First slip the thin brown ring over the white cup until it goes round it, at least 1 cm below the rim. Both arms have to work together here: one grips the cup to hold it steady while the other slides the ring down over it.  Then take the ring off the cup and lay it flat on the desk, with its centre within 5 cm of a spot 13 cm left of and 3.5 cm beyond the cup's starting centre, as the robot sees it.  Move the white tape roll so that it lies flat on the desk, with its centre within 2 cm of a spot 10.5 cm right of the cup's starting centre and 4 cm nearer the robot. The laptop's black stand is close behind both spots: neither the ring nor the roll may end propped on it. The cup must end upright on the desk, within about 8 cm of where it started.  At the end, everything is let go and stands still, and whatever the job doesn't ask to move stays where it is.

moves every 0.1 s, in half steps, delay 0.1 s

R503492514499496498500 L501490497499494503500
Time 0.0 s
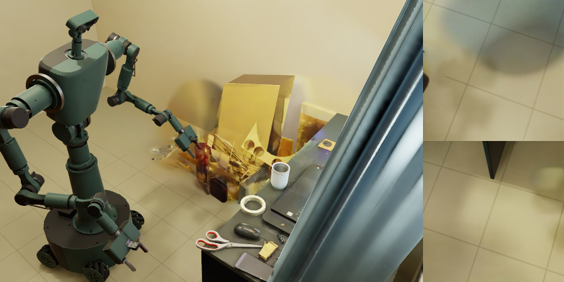C534 R429811493556581482463504407086e316749525 L481816685556580479466499406086e373749729 E500540

R505484532501494496500 L499482496496488506500
R508468559503488490500e472494480 L500464487493474509500
R509456579502482487500e462492471 L498450482490462514500
R509448590500476483500 L498436475485454518500
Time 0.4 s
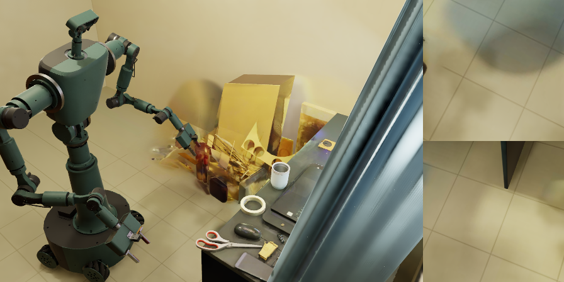C534 R431804502562577486470506405086e313748525 L481810684554582484481494402086e373749721 E500540

R508442601502474482500 L499426473484448521500
R510438605502476482500 L499424468484448521500
R510438607501476480500e479490471 L499424468484448521500
R510440605501474480500e485488457 L501424468484448521500
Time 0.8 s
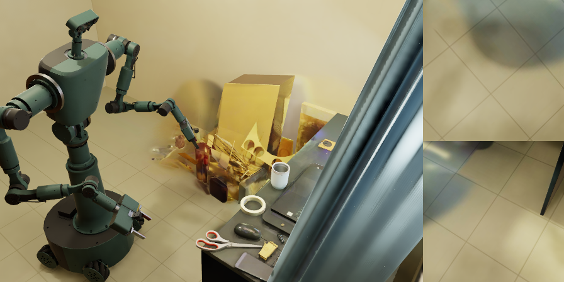C534 R434790524574567499490510401086e307747525 L480794678545589494521483404086e378747697 E500540

R508442599500472481500 L501424468484448521500
R508440601500474481500 L501422468486448520500
R509440603500476483500e511496477 L502422470486448520500
R512440604502476482500e522496467 L502420470484448521500
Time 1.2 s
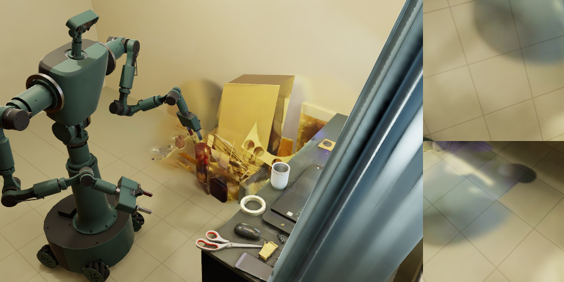C534 R436777546582555514511510401086e305746520 L480777671532595499560479423086e390738675 E500540

R511438602500474481500 L504420469484448521500
R511436607501474480500 L504420469485448518500
R511436609501474480500 L504420469485448518500
R511438607501474480500e553498481 L502420470484448521500
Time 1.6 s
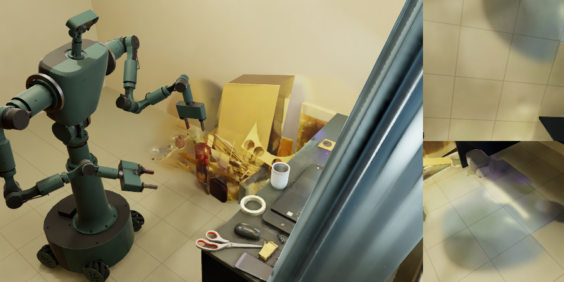C534 R439760571586540533533506406086e312746517 L480759664515599497591485461086e405722660 E500540

R510438605502474482500e561496476 L504418469486450520500
R510448592498476484500 L503428473487456517500
R509454584501480485500 L504436475488460515500
R504470560500486489500 L503458484493472511500
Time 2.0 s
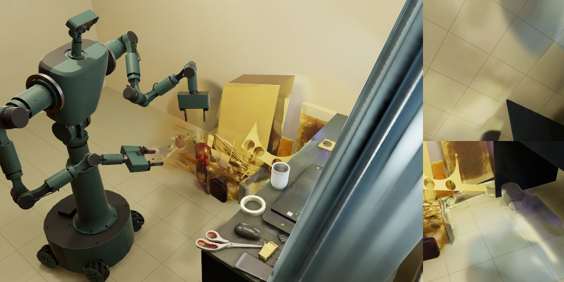C534 R441748589584529547548501412086e321746515 L480745659504599491600496493086e415711654 E500540

R502484535501490496500e532494489 L503474490496484506500e521492505
R500494517e522494484 L499490498497492503500e512504509
R498502505
R497506503
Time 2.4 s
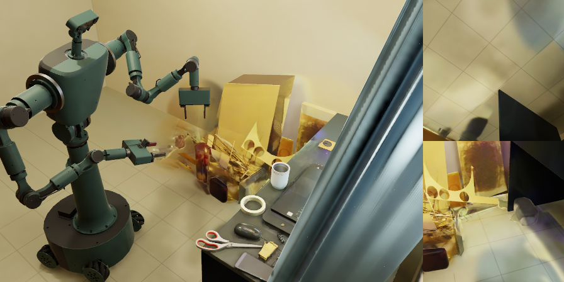C534 R442744596582525552554499416086e327745515 L480740657500599487600500503086e419707653 E500540

R499506503
R499504503
R499504503
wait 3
B505499501
B510498501
B515498501
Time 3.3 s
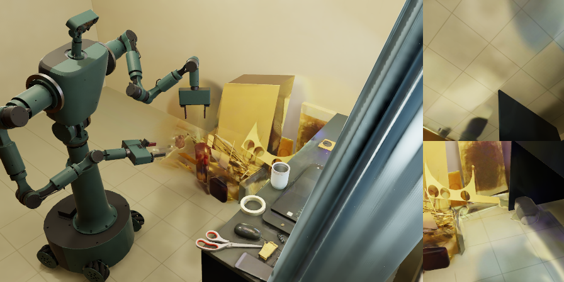C534 R442744596582525552554500416086e327745515 L480740657500599487600500503086e419707653 E500540

B518497500
B518497500
B518497500
B518497500
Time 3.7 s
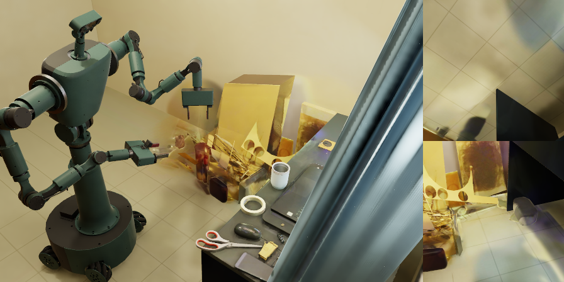C534 R446744594582525552554500416086e331745513 L484740655500599487600500503086e423707651 E500540

B518497500
B519497500
B519497500
B519497500
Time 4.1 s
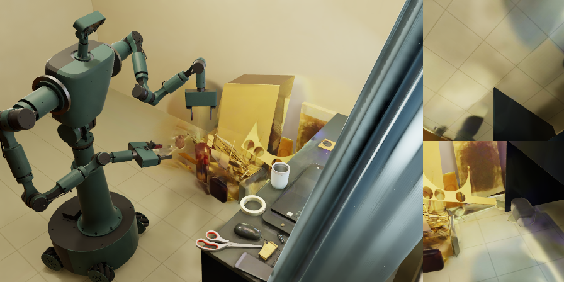C534 R451744592582525552554500416086e335745510 L489740652500599487600500503086e427707649 E500540

B518497500
B518497500
B518497500
B518497500
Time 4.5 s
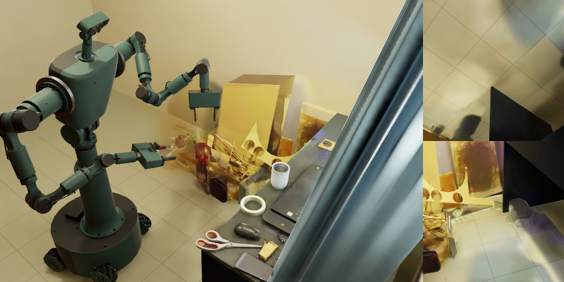C534 R455744590582525552554500416086e340745508 L493740650500599487600500503086e432707647 E500540

B518497500
B518497500
B518497500
B519497500
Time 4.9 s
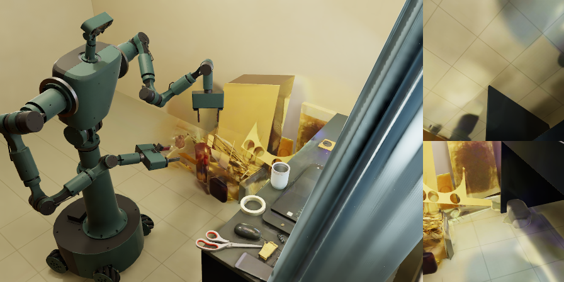C534 R459744588582525552554500416086e344745506 L497740648500599487600500503086e436707645 E500540

B519497500
B519496500
B518496500
B518496500
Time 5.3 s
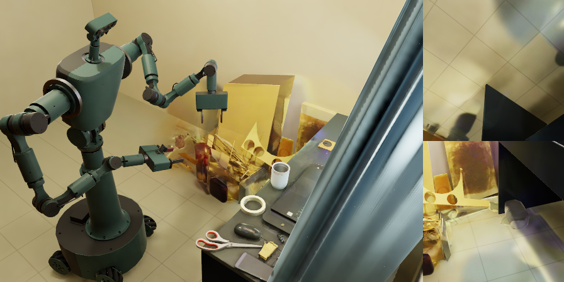C534 R464744585582525552554500416086e348745504 L502740646500599487600500503086e440707642 E500540

B518497500
B518497500
B518497500
B518497500
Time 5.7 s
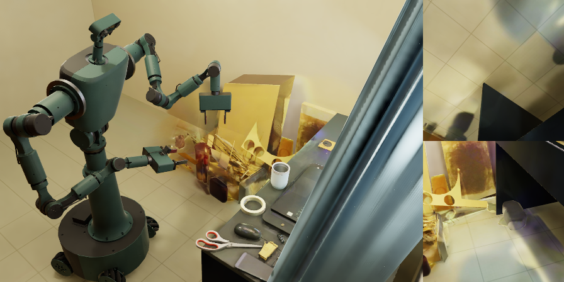C534 R468744583582525552554500416086e352745501 L506740643500599487600500503086e445707640 E500540

B518497500
B519497500
B519497500
B519497500
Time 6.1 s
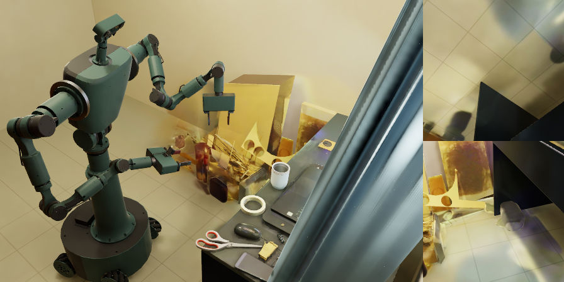C534 R473744580582525552554500416086e357745499 L511740641500599487600500503086e449707638 E500540

B518497500
B518497500
B518497500
B518497500
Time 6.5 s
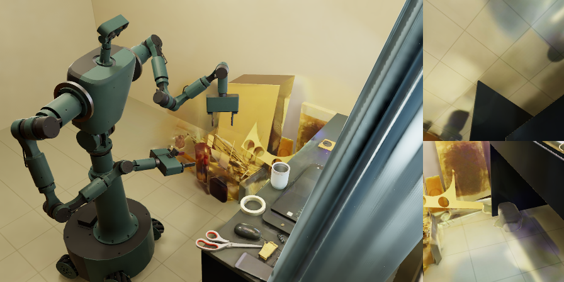C534 R476744578582525552554500416086e361745497 L515740639500599487600500503086e453707636 E500540

B519497500
B518497500
B518497500
B518497500
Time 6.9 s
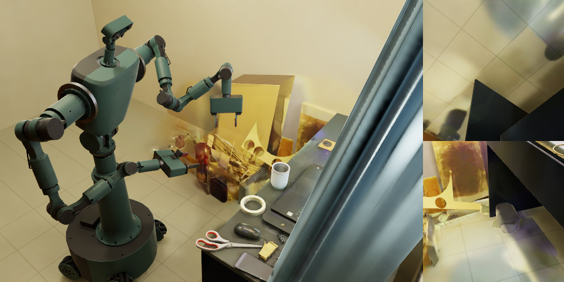C534 R481744576582525552554500416086e365745495 L519740636500599487600500503086e458707633 E500540

B518497500
B519497500
B519497500
B519497500
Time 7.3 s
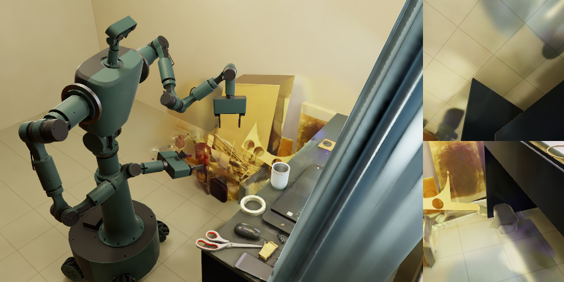C534 R485744574582525552554500416086e370745492 L523740634500599487600500503086e462707631 E500540

B518497500
B518496500
B518496500
B518497500
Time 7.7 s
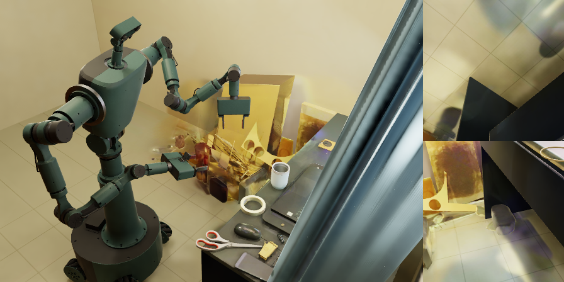C534 R489744572582525552554500416086e374745490 L528740632500599487600500503086e466707629 E500540

B518497500
B518497500
B518497500
B519497500
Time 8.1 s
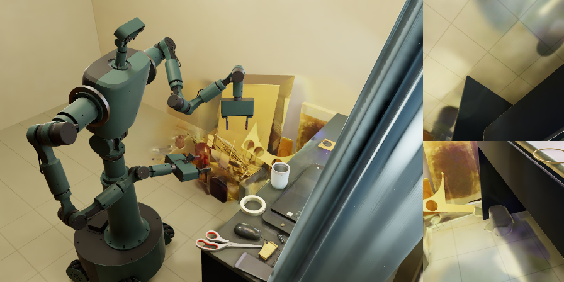C534 R494744569582525552554500416086e378745488 L532740630500599487600500503086e471707627 E500540

B519497500
B519497500
B518497500
B518497500
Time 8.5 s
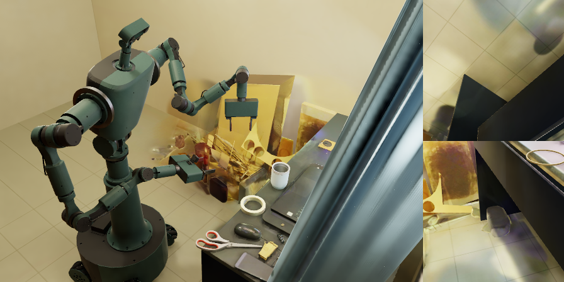C534 R498744567582525552554500416086e383745485 L536740627500599487600500503086e475707624 E500540

B518497500
B518497500
B518497500
B518497500
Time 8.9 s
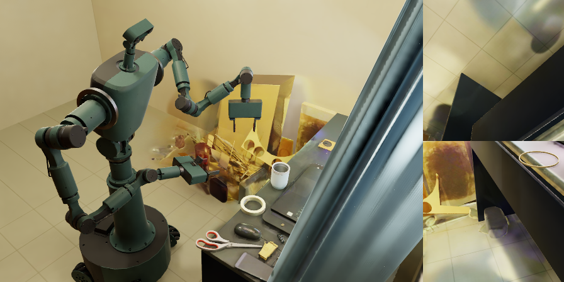C534 R502744565582525552554500416086e387745483 L541740625500599487600500503086e479707622 E500540

B519497500
B519497500
B519496500
B518496500
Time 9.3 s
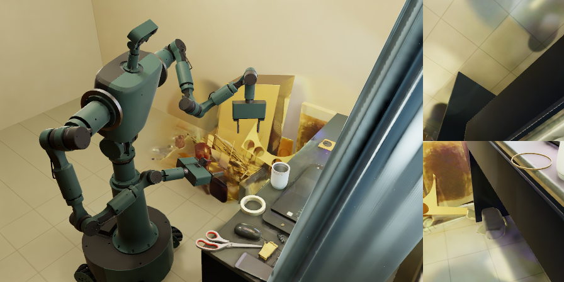C534 R507744563582525552554500416086e391745481 L545740623500599487600500503086e484707620 E500540

B518497500
B518497500
B518497500
B518497500
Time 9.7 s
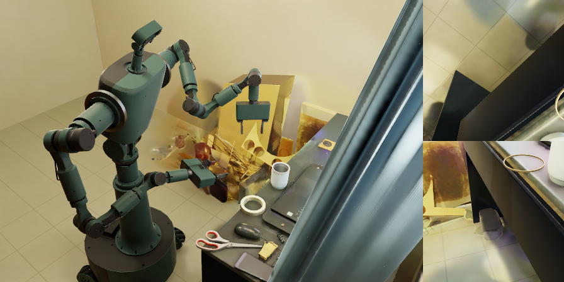C534 R511744560582525552554500416086e396745479 L549740621500599487600500503086e488707617 E500540

B518497500
B519497500
B519497500
B519497500
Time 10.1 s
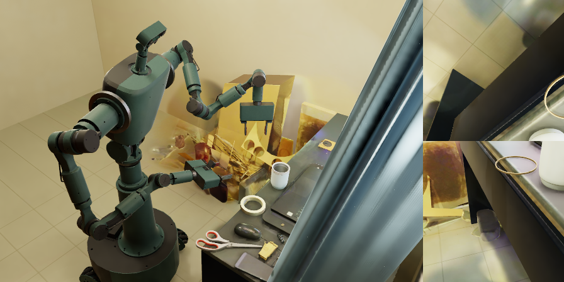C534 R515744558582525552554500416086e400745476 L553740618500599487600500503086e492707615 E500540

B518497500
B518497500
B518497500
B518497500
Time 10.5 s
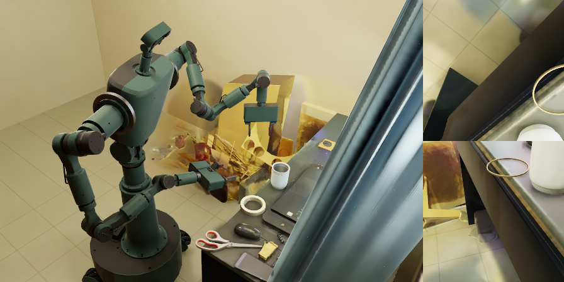C534 R520744556582525552554500416086e404745474 L558740616500599487600500503086e496707613 E500540

B518497500
B518497500
B518497500
B519496500
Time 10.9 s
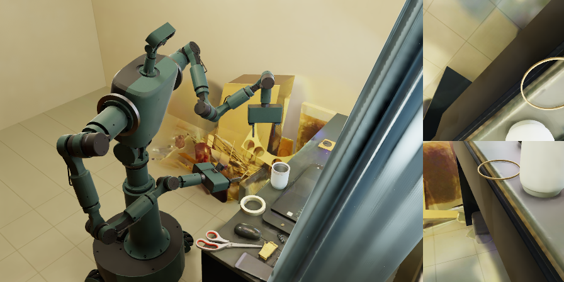C534 R524744553582525552554500416086e409745472 L562740614500599487600500503086e501707611 E500540

B519496500
B519496500
B518497500
B518497500
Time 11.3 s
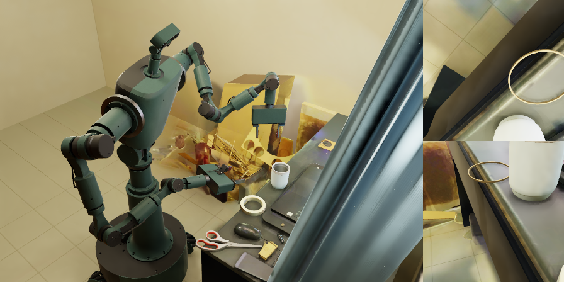C534 R528744551582525552554500416086e413745469 L566740611500599487600500503086e505707608 E500540

B518497500
B518497500
B519497500
B519497500
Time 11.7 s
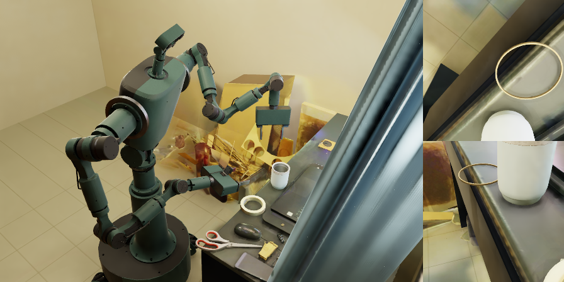C534 R533744549582525552554500416086e417745467 L571740609500599487600500503086e509707606 E500540

B519497500
B518497500
B518497500
B518497500
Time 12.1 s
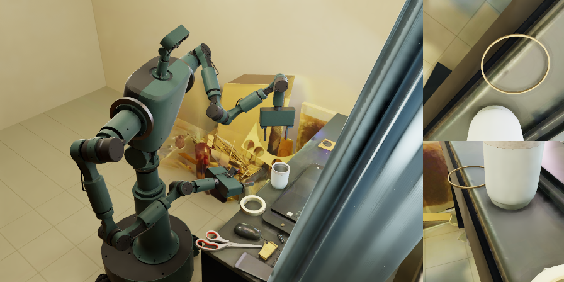C534 R537744547582525552554500416086e422745465 L575740607500599487600500503086e514707604 E500540

B518497500
B518497500
B518497500
B513497500
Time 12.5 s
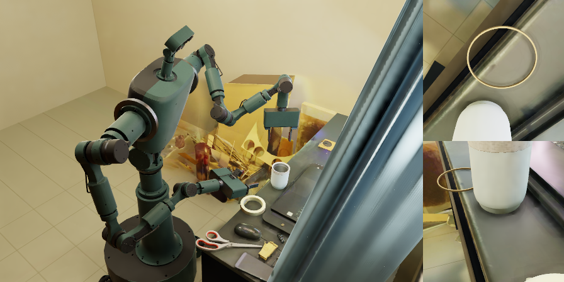C534 R541744544582525552554500416086e426745463 L579740605500599487600500503086e518707602 E500540

B509498500
hold
hold
hold
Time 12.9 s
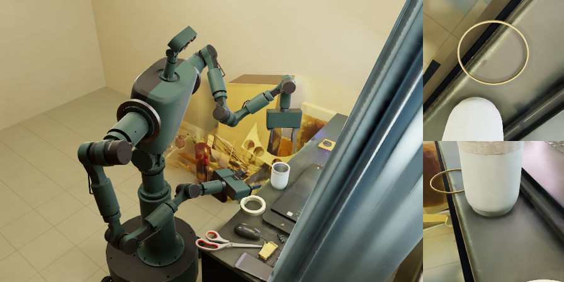C534 R543744543582525552554500416086e428745462 L582740603500599487600500503086e520707600 E500540

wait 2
R509506507501500497500 L501512491501500497500
R521512516502500495500 L500526483502498493500
R541530532505500490500 L495558463502500489500
R560548544508500487500 L491584446503500484500
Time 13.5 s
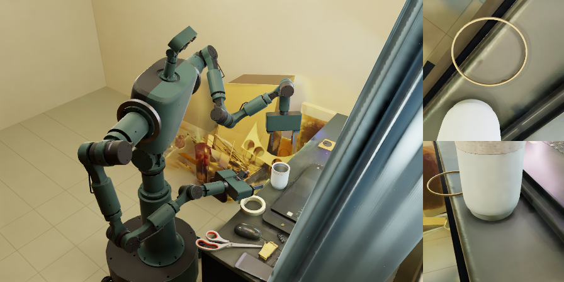C534 R547747545582522552554499416086e429746467 L582744601505599488600496504086e516709600 E500540

R564556547509502488500 L489594453502500489500e433550509
R564552549510500486500 L491592463502500493500e453552523
R545534537507500491500 L494572483
R527518522505500496500 L496550495
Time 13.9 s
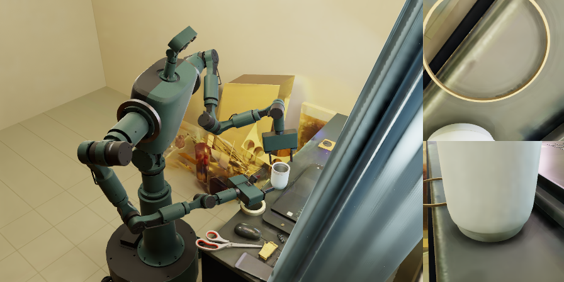C534 R560759555584511553554499416086e431747488 L581762591513599490599488504086e504718601 E500540

R514506510 L500522500
R503500503e501498515 Le505508507
Re497500510 Le505508507
hold
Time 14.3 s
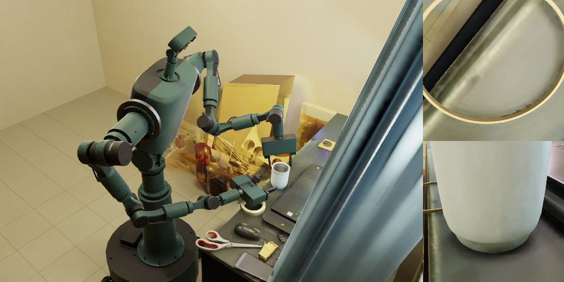C534 R563760557584509553554499416086e433746495 L581767591513599490599487504086e502720602 E500540

hold
hold
hold
hold
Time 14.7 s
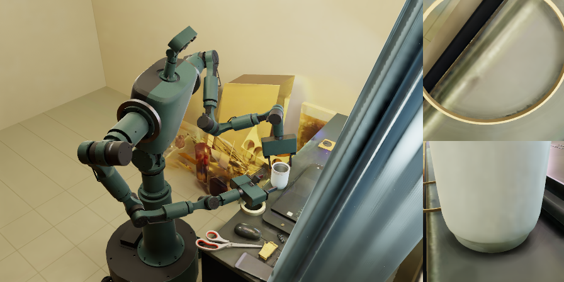C534 R563760557584508553554499416086e433746495 L581767591513599490599487504086e502720603 E500540

L495510493
L493518486
L495522491
L500522500e503520520
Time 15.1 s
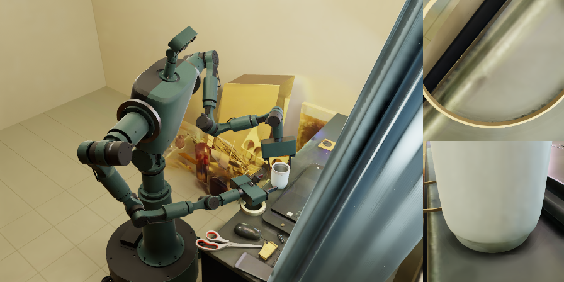C534 R563760557584509553554499416086e433746495 L580770589513599490599487504086e501722603 E500540

L500518500e507522521
L500514500
L508506499
L515500501
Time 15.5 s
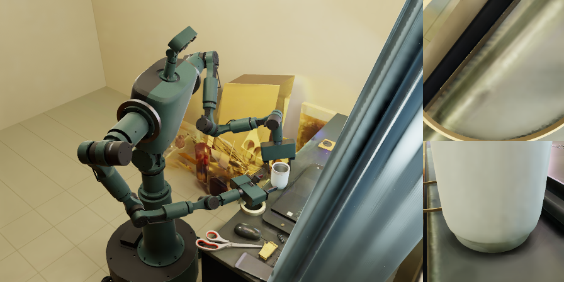C534 R563760557584509553554499416086e433746495 L580773589513599490599488504086e502724606 E500540

L511498500500500506500
L504502501500500513500
L504502499498500513500e536496511
L504502499498500513500e534496511
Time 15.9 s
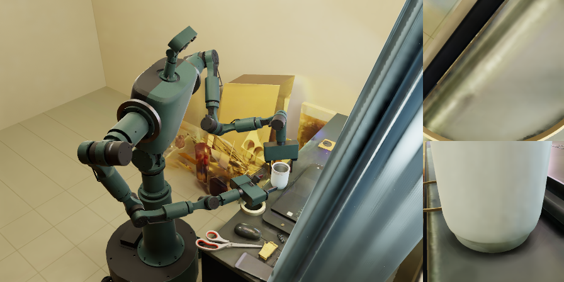C534 R563760557584509553554499416086e433746495 L582773589507599490600494504086e507723606 E500540

L503500501500500506500
hold
hold
hold
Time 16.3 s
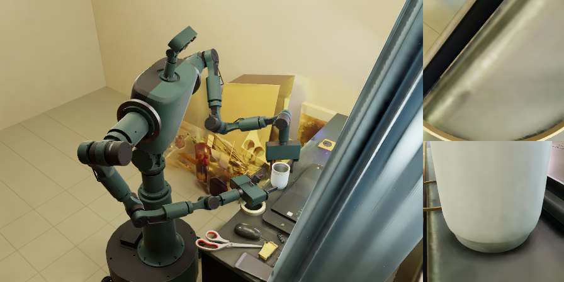C534 R563760557584509553554499416086e433746495 L582773589502599489600498504086e511722607 E500540

L500500500500500500486
L500500500500500500486
L500500500500500500492
L500500500500500500492
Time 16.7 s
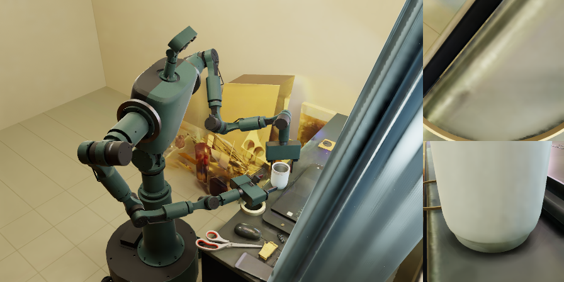C534 R563760557584509553554499416086e433746495 L582773589502599489600498504081e511722607 E500540

L500500500500500500492
L499482498
L501464496
R515500512 L501428497
R528500524 L501398502
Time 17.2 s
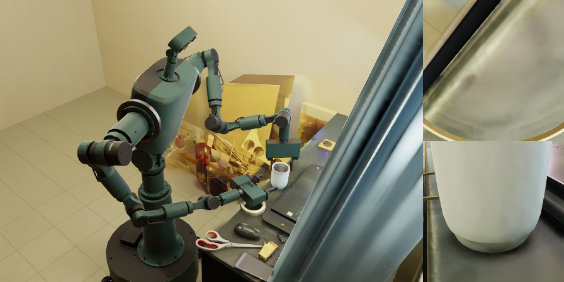C534 R563760557584509553554499416086e434746496 L582768589502599490600499504081e512720606 E500540

R542498534 L501386502498502501490
R554496538 L501380502
R548496532 L497406480504500501490
R539496524 L490436459511500500490
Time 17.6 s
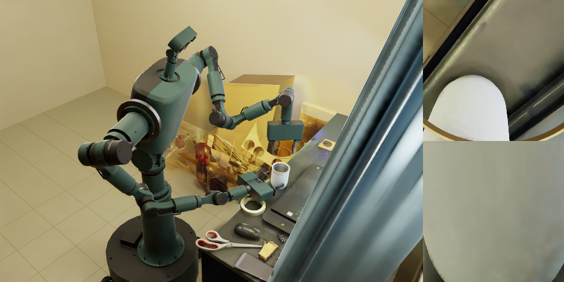C534 R572761564584509553554499416086e442743504 L581744589501599490600499504081e518711601 E500540

R521498512502500499477 L479470423518500502490
R505496502502500499477e502494516 L471498396524500502490
R500498500500500500490e496498514 L474508407522502501490e500470481
R501500502497500499491 L480510424516502498490e512474492
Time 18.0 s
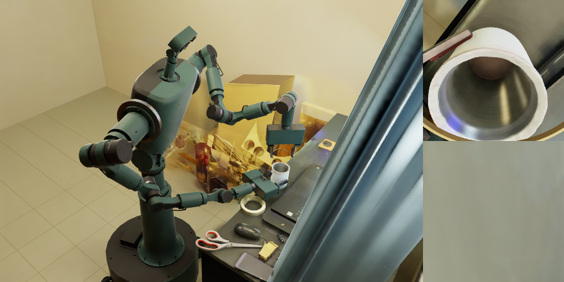C534 R577760567584508554554500416073e447740508 L576740572499600504600501505081e518702596 E500540

R500500500499500498491 L495522462508502499490
L507530491
L506518500
hold
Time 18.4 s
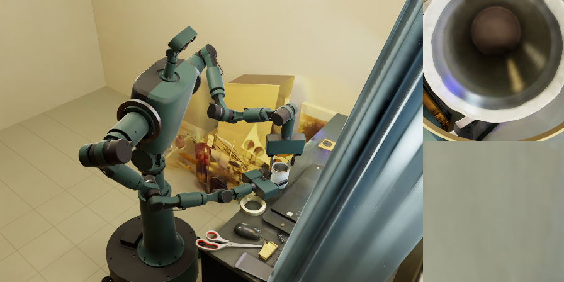C534 R577760567584508554554499416073e446740509 L576744564500600510600500504081e519700595 E500540

hold
hold
hold
hold
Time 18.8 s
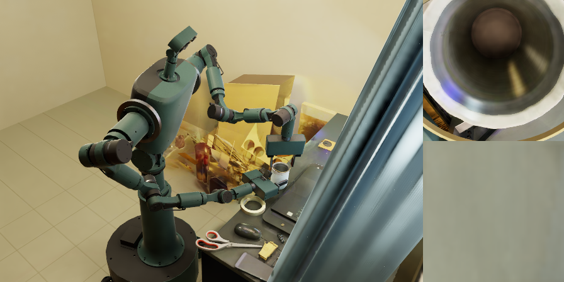C534 R577760566584508554554499416073e446740509 L576744564500600510600500504081e519700595 E500540

L501502497502500499490
L501506496
L499512496
L500516500
L499510509e511518513
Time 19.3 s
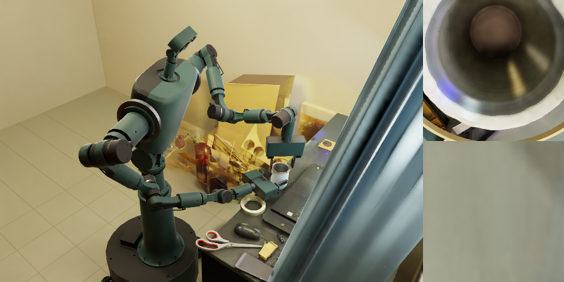C534 R577760566584508554554499416073e446740509 L576746564500599510600499504081e519700595 E500540

L497504516e510520516
L499506509496502501490
L497506499490500501490
L499508496483500500490
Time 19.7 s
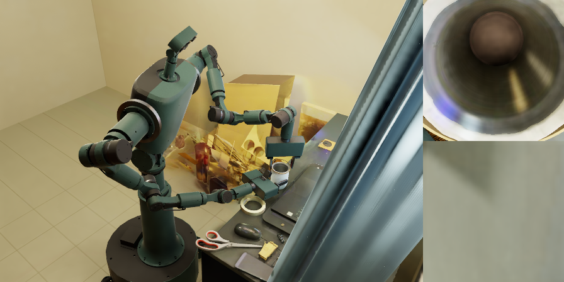C534 R577760566584508554554499416073e446740509 L576747565500600508600500504081e519704597 E500540

L499514496478500499490
L498520501483500500490
L501522502485500499490e494534519
L500518500489500500490e500528519
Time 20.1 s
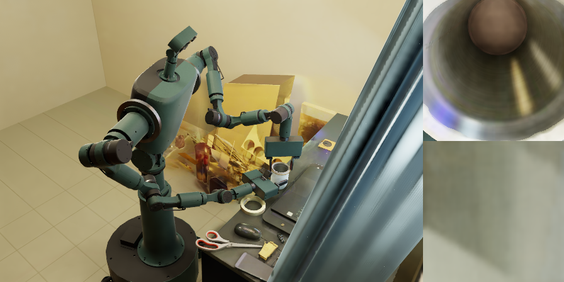C534 R577760566584508554554499416073e446740509 L575750565500600494600500504081e516709599 E500540

L500516500
L500508500
hold
hold
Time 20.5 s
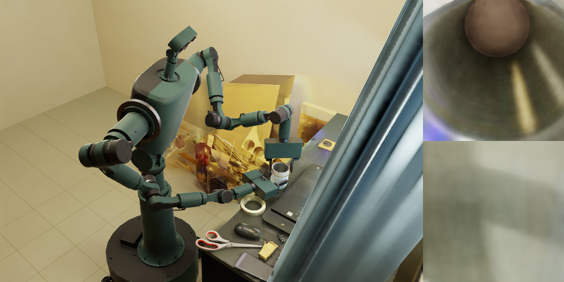C534 R577760566584508554554499416073e446740509 L575753565500600491600500504081e516713601 E500540

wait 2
L499486498
L498470494
L499460496
L500454500
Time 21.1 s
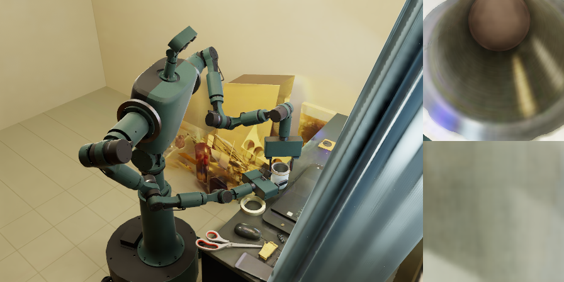C534 R577760566584508554554499416073e446740509 L575748565500600491600500503081e517711600 E500540

R500500500500500500514 L512464517
R500500500500500500514 L524476532
R485500488498500505506 L542490557
R471500478496500508500 L556500580e549516542
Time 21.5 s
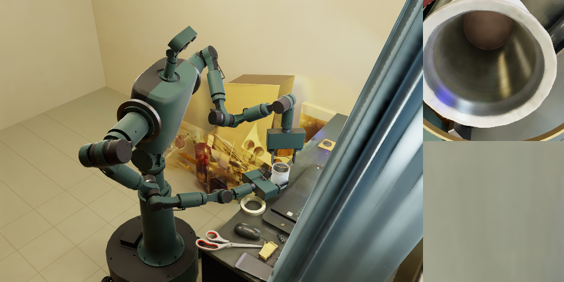C534 R576760566584509554554500416086e446740505 L579742570500600491600500503081e521709601 E500540

R440498458490500512460 L561508587
R414494444484500521460 L562514584
R423494451476498528469 L546548562
R451512464478498527487 L518540527
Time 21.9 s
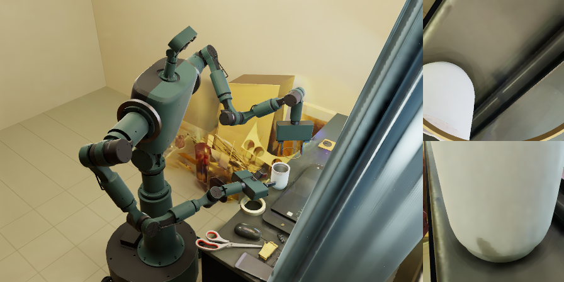C534 R563758558582524552553501416049e446743477 L591746587501600491600500504081e530713611 E500540

R444516463473500537494 L511552524
R428508451468500552500 L515580524
R423504445465498557500 L512592521
R427500452466500555500e558456503 L507564513
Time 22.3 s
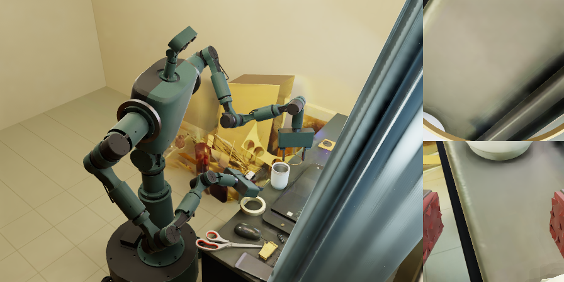C534 R549760548568560543554500416041e465729454 L595760592501600491600499504081e530718616 E500540

R431496461469500549500e541480532 L503538508
R450498478481500535500 L499518504
R473496484488500519500 L499504503
R487500492494500508500e496512518
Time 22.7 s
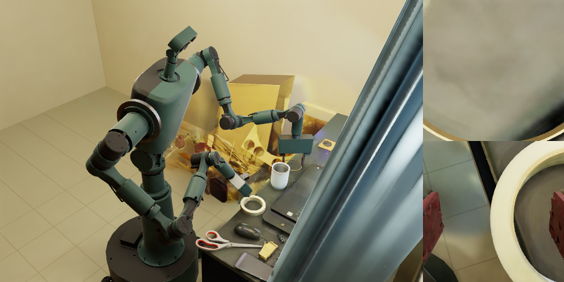C534 R536761540543586528554500416041e474723457 L596767593501600491600500504081e529722618 E500540

Re486520515
hold
hold
hold
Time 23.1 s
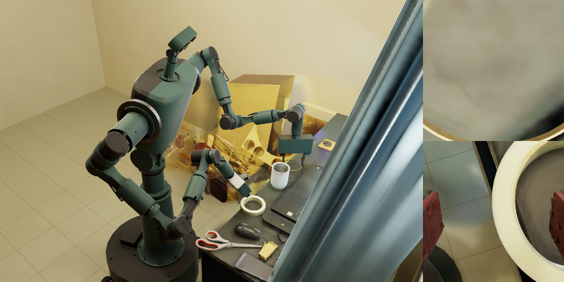C534 R535761541543586528554500416041e474724458 L596767593501600491600500504081e529722618 E500540

hold
hold
R507512502 L500516500
R514526503 L500532500
R512534504e472534529 L501528502
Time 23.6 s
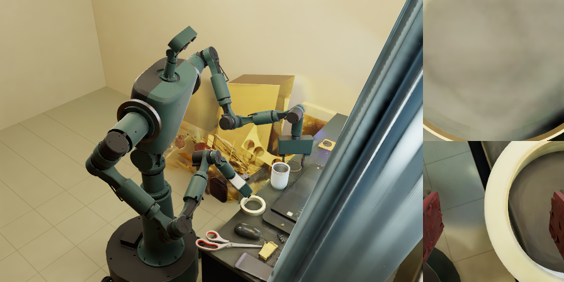C534 R537762540543586527554500416041e473724459 L596769593501600491600500504081e529722619 E500540

R512536504e466540536 L501518502
R507532508501502502485 L500508500498500501514
R506526506500500500485 L500502500498500501505
R505514502500500500475 L499482503
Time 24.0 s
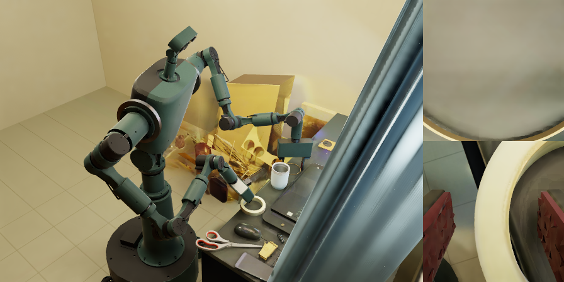C534 R539769542543586527554500416030e469729463 L596773593500600490600500504085e528723620 E500540

R501504502500500500478e490510512 L499460503
R499500503500500500492e490512512 L500442517
R498500501500500500492 L501428532
R501484502500500500492 L502410542497500499500
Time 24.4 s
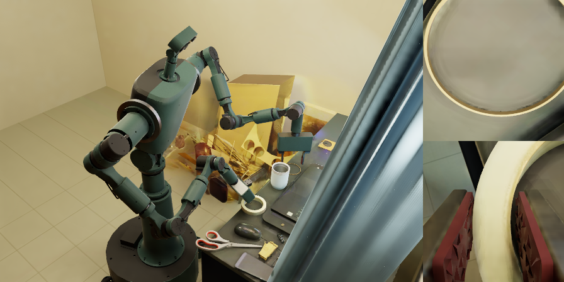C534 R540770542543586527554500416015e468731465 L595763596500599490600501503086e530721619 E500540

R503470503 L500398547496500499500
R521474524 L501426532
R538482548 L500456519
R546492558e525490570 L499480509
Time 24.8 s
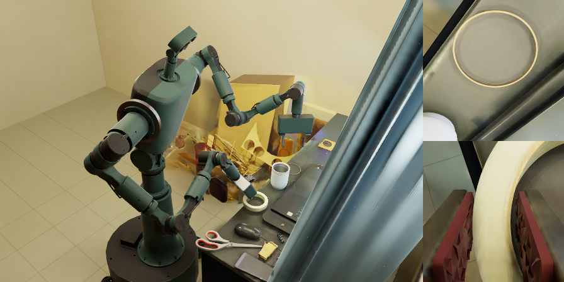C534 R542766545543586527554500416015e472729469 L595746604500599488600500503086e535717619 E500540

R549500561e521490577 L501494502
R530514542
R512526521
R505526502
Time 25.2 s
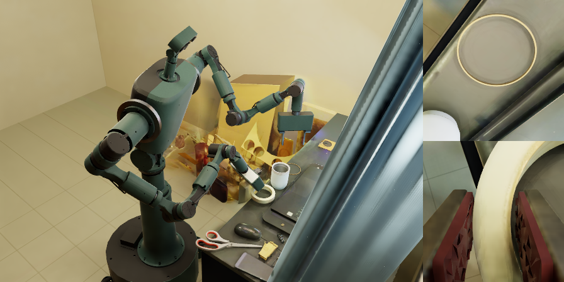C534 R551768556543586527554500416015e476726480 L595744605501599488600500503086e536716619 E500540

R501518496
R499510498
R500502500
hold
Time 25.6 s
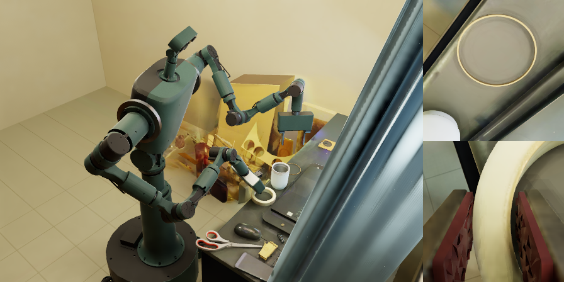C534 R551770556543586527554500416015e475727480 L595744605501599488600500503086e536716619 E500540

hold
R498502501500500500522
R500500500500500500522
R500500500500500500511
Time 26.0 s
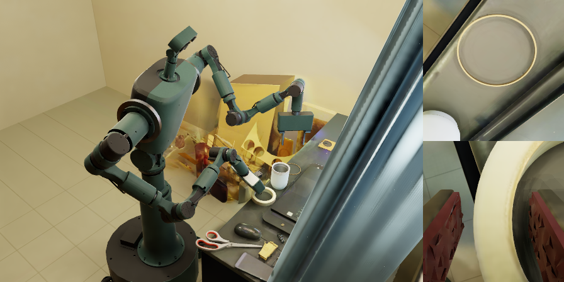C534 R551771556543586527554500416036e475727480 L595744605501599488600500503086e536716619 E500540

hold
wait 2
R497488497
R492474494
R487460488502500499540
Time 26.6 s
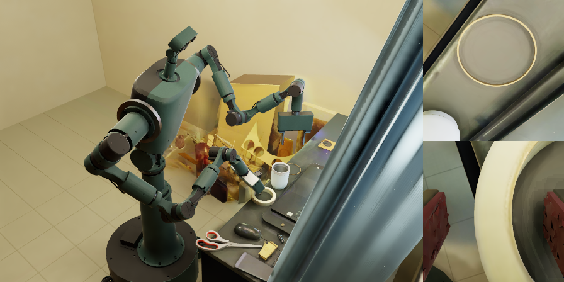C534 R550770555543586527554500416036e475727479 L595744605500599488600500503086e536716619 E500540

R483450483501500497540
R473442465508500487535
R464436451515500478516e441540436
R464442447515500478500e437536437
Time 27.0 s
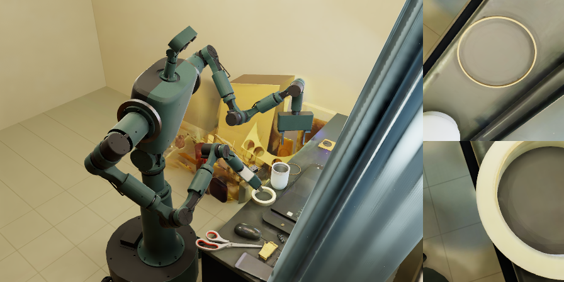C534 R546757550549581532554500416084e472729473 L595744605500599488600500504086e536716620 E500540

R467444454514500478500
R477462466507502485500
R486478479506500492500
R493490492e495496479
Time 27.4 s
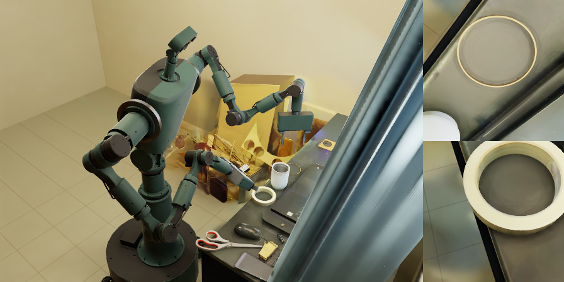C534 R539747541560571538554500416086e462734462 L595744605500599488600500504086e536716619 E500540

R499498496e504494488
hold
hold
hold
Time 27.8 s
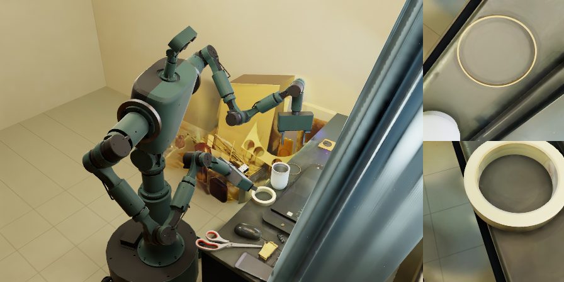C534 R539747540560570538554500416086e461734460 L595744605500599488600500504086e536716619 E500540

hold
hold
hold
hold
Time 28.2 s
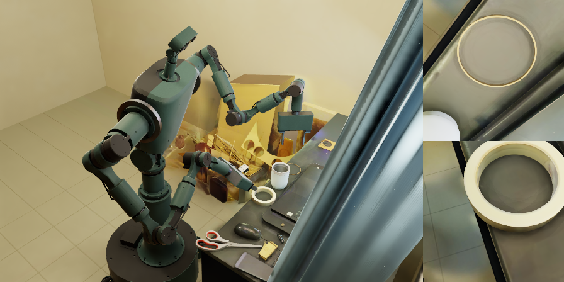C534 R539747540560570538554500416086e461734460 L595744605500599488600500504086e536716619 E500540

hold
hold
hold
hold
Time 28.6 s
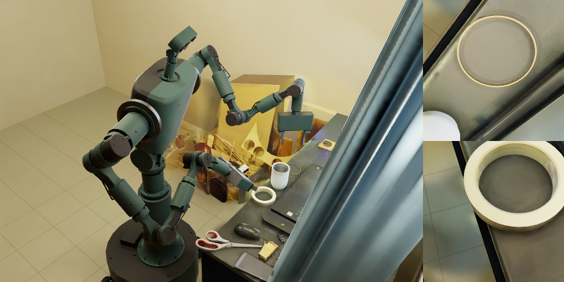C534 R539747540560570538554500416086e461734460 L595744605500599488600500504086e536716619 E500540

hold
hold
hold
hold
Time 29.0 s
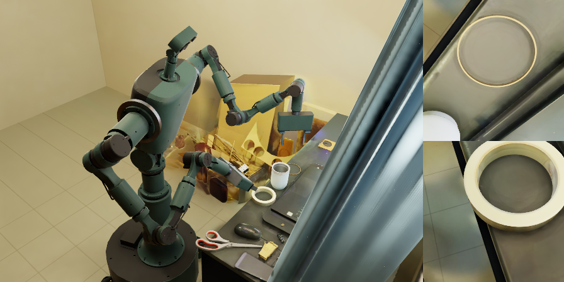C534 R539747540560570538554500416086e461734460 L595744605500599488600500504086e536716619 E500540

done
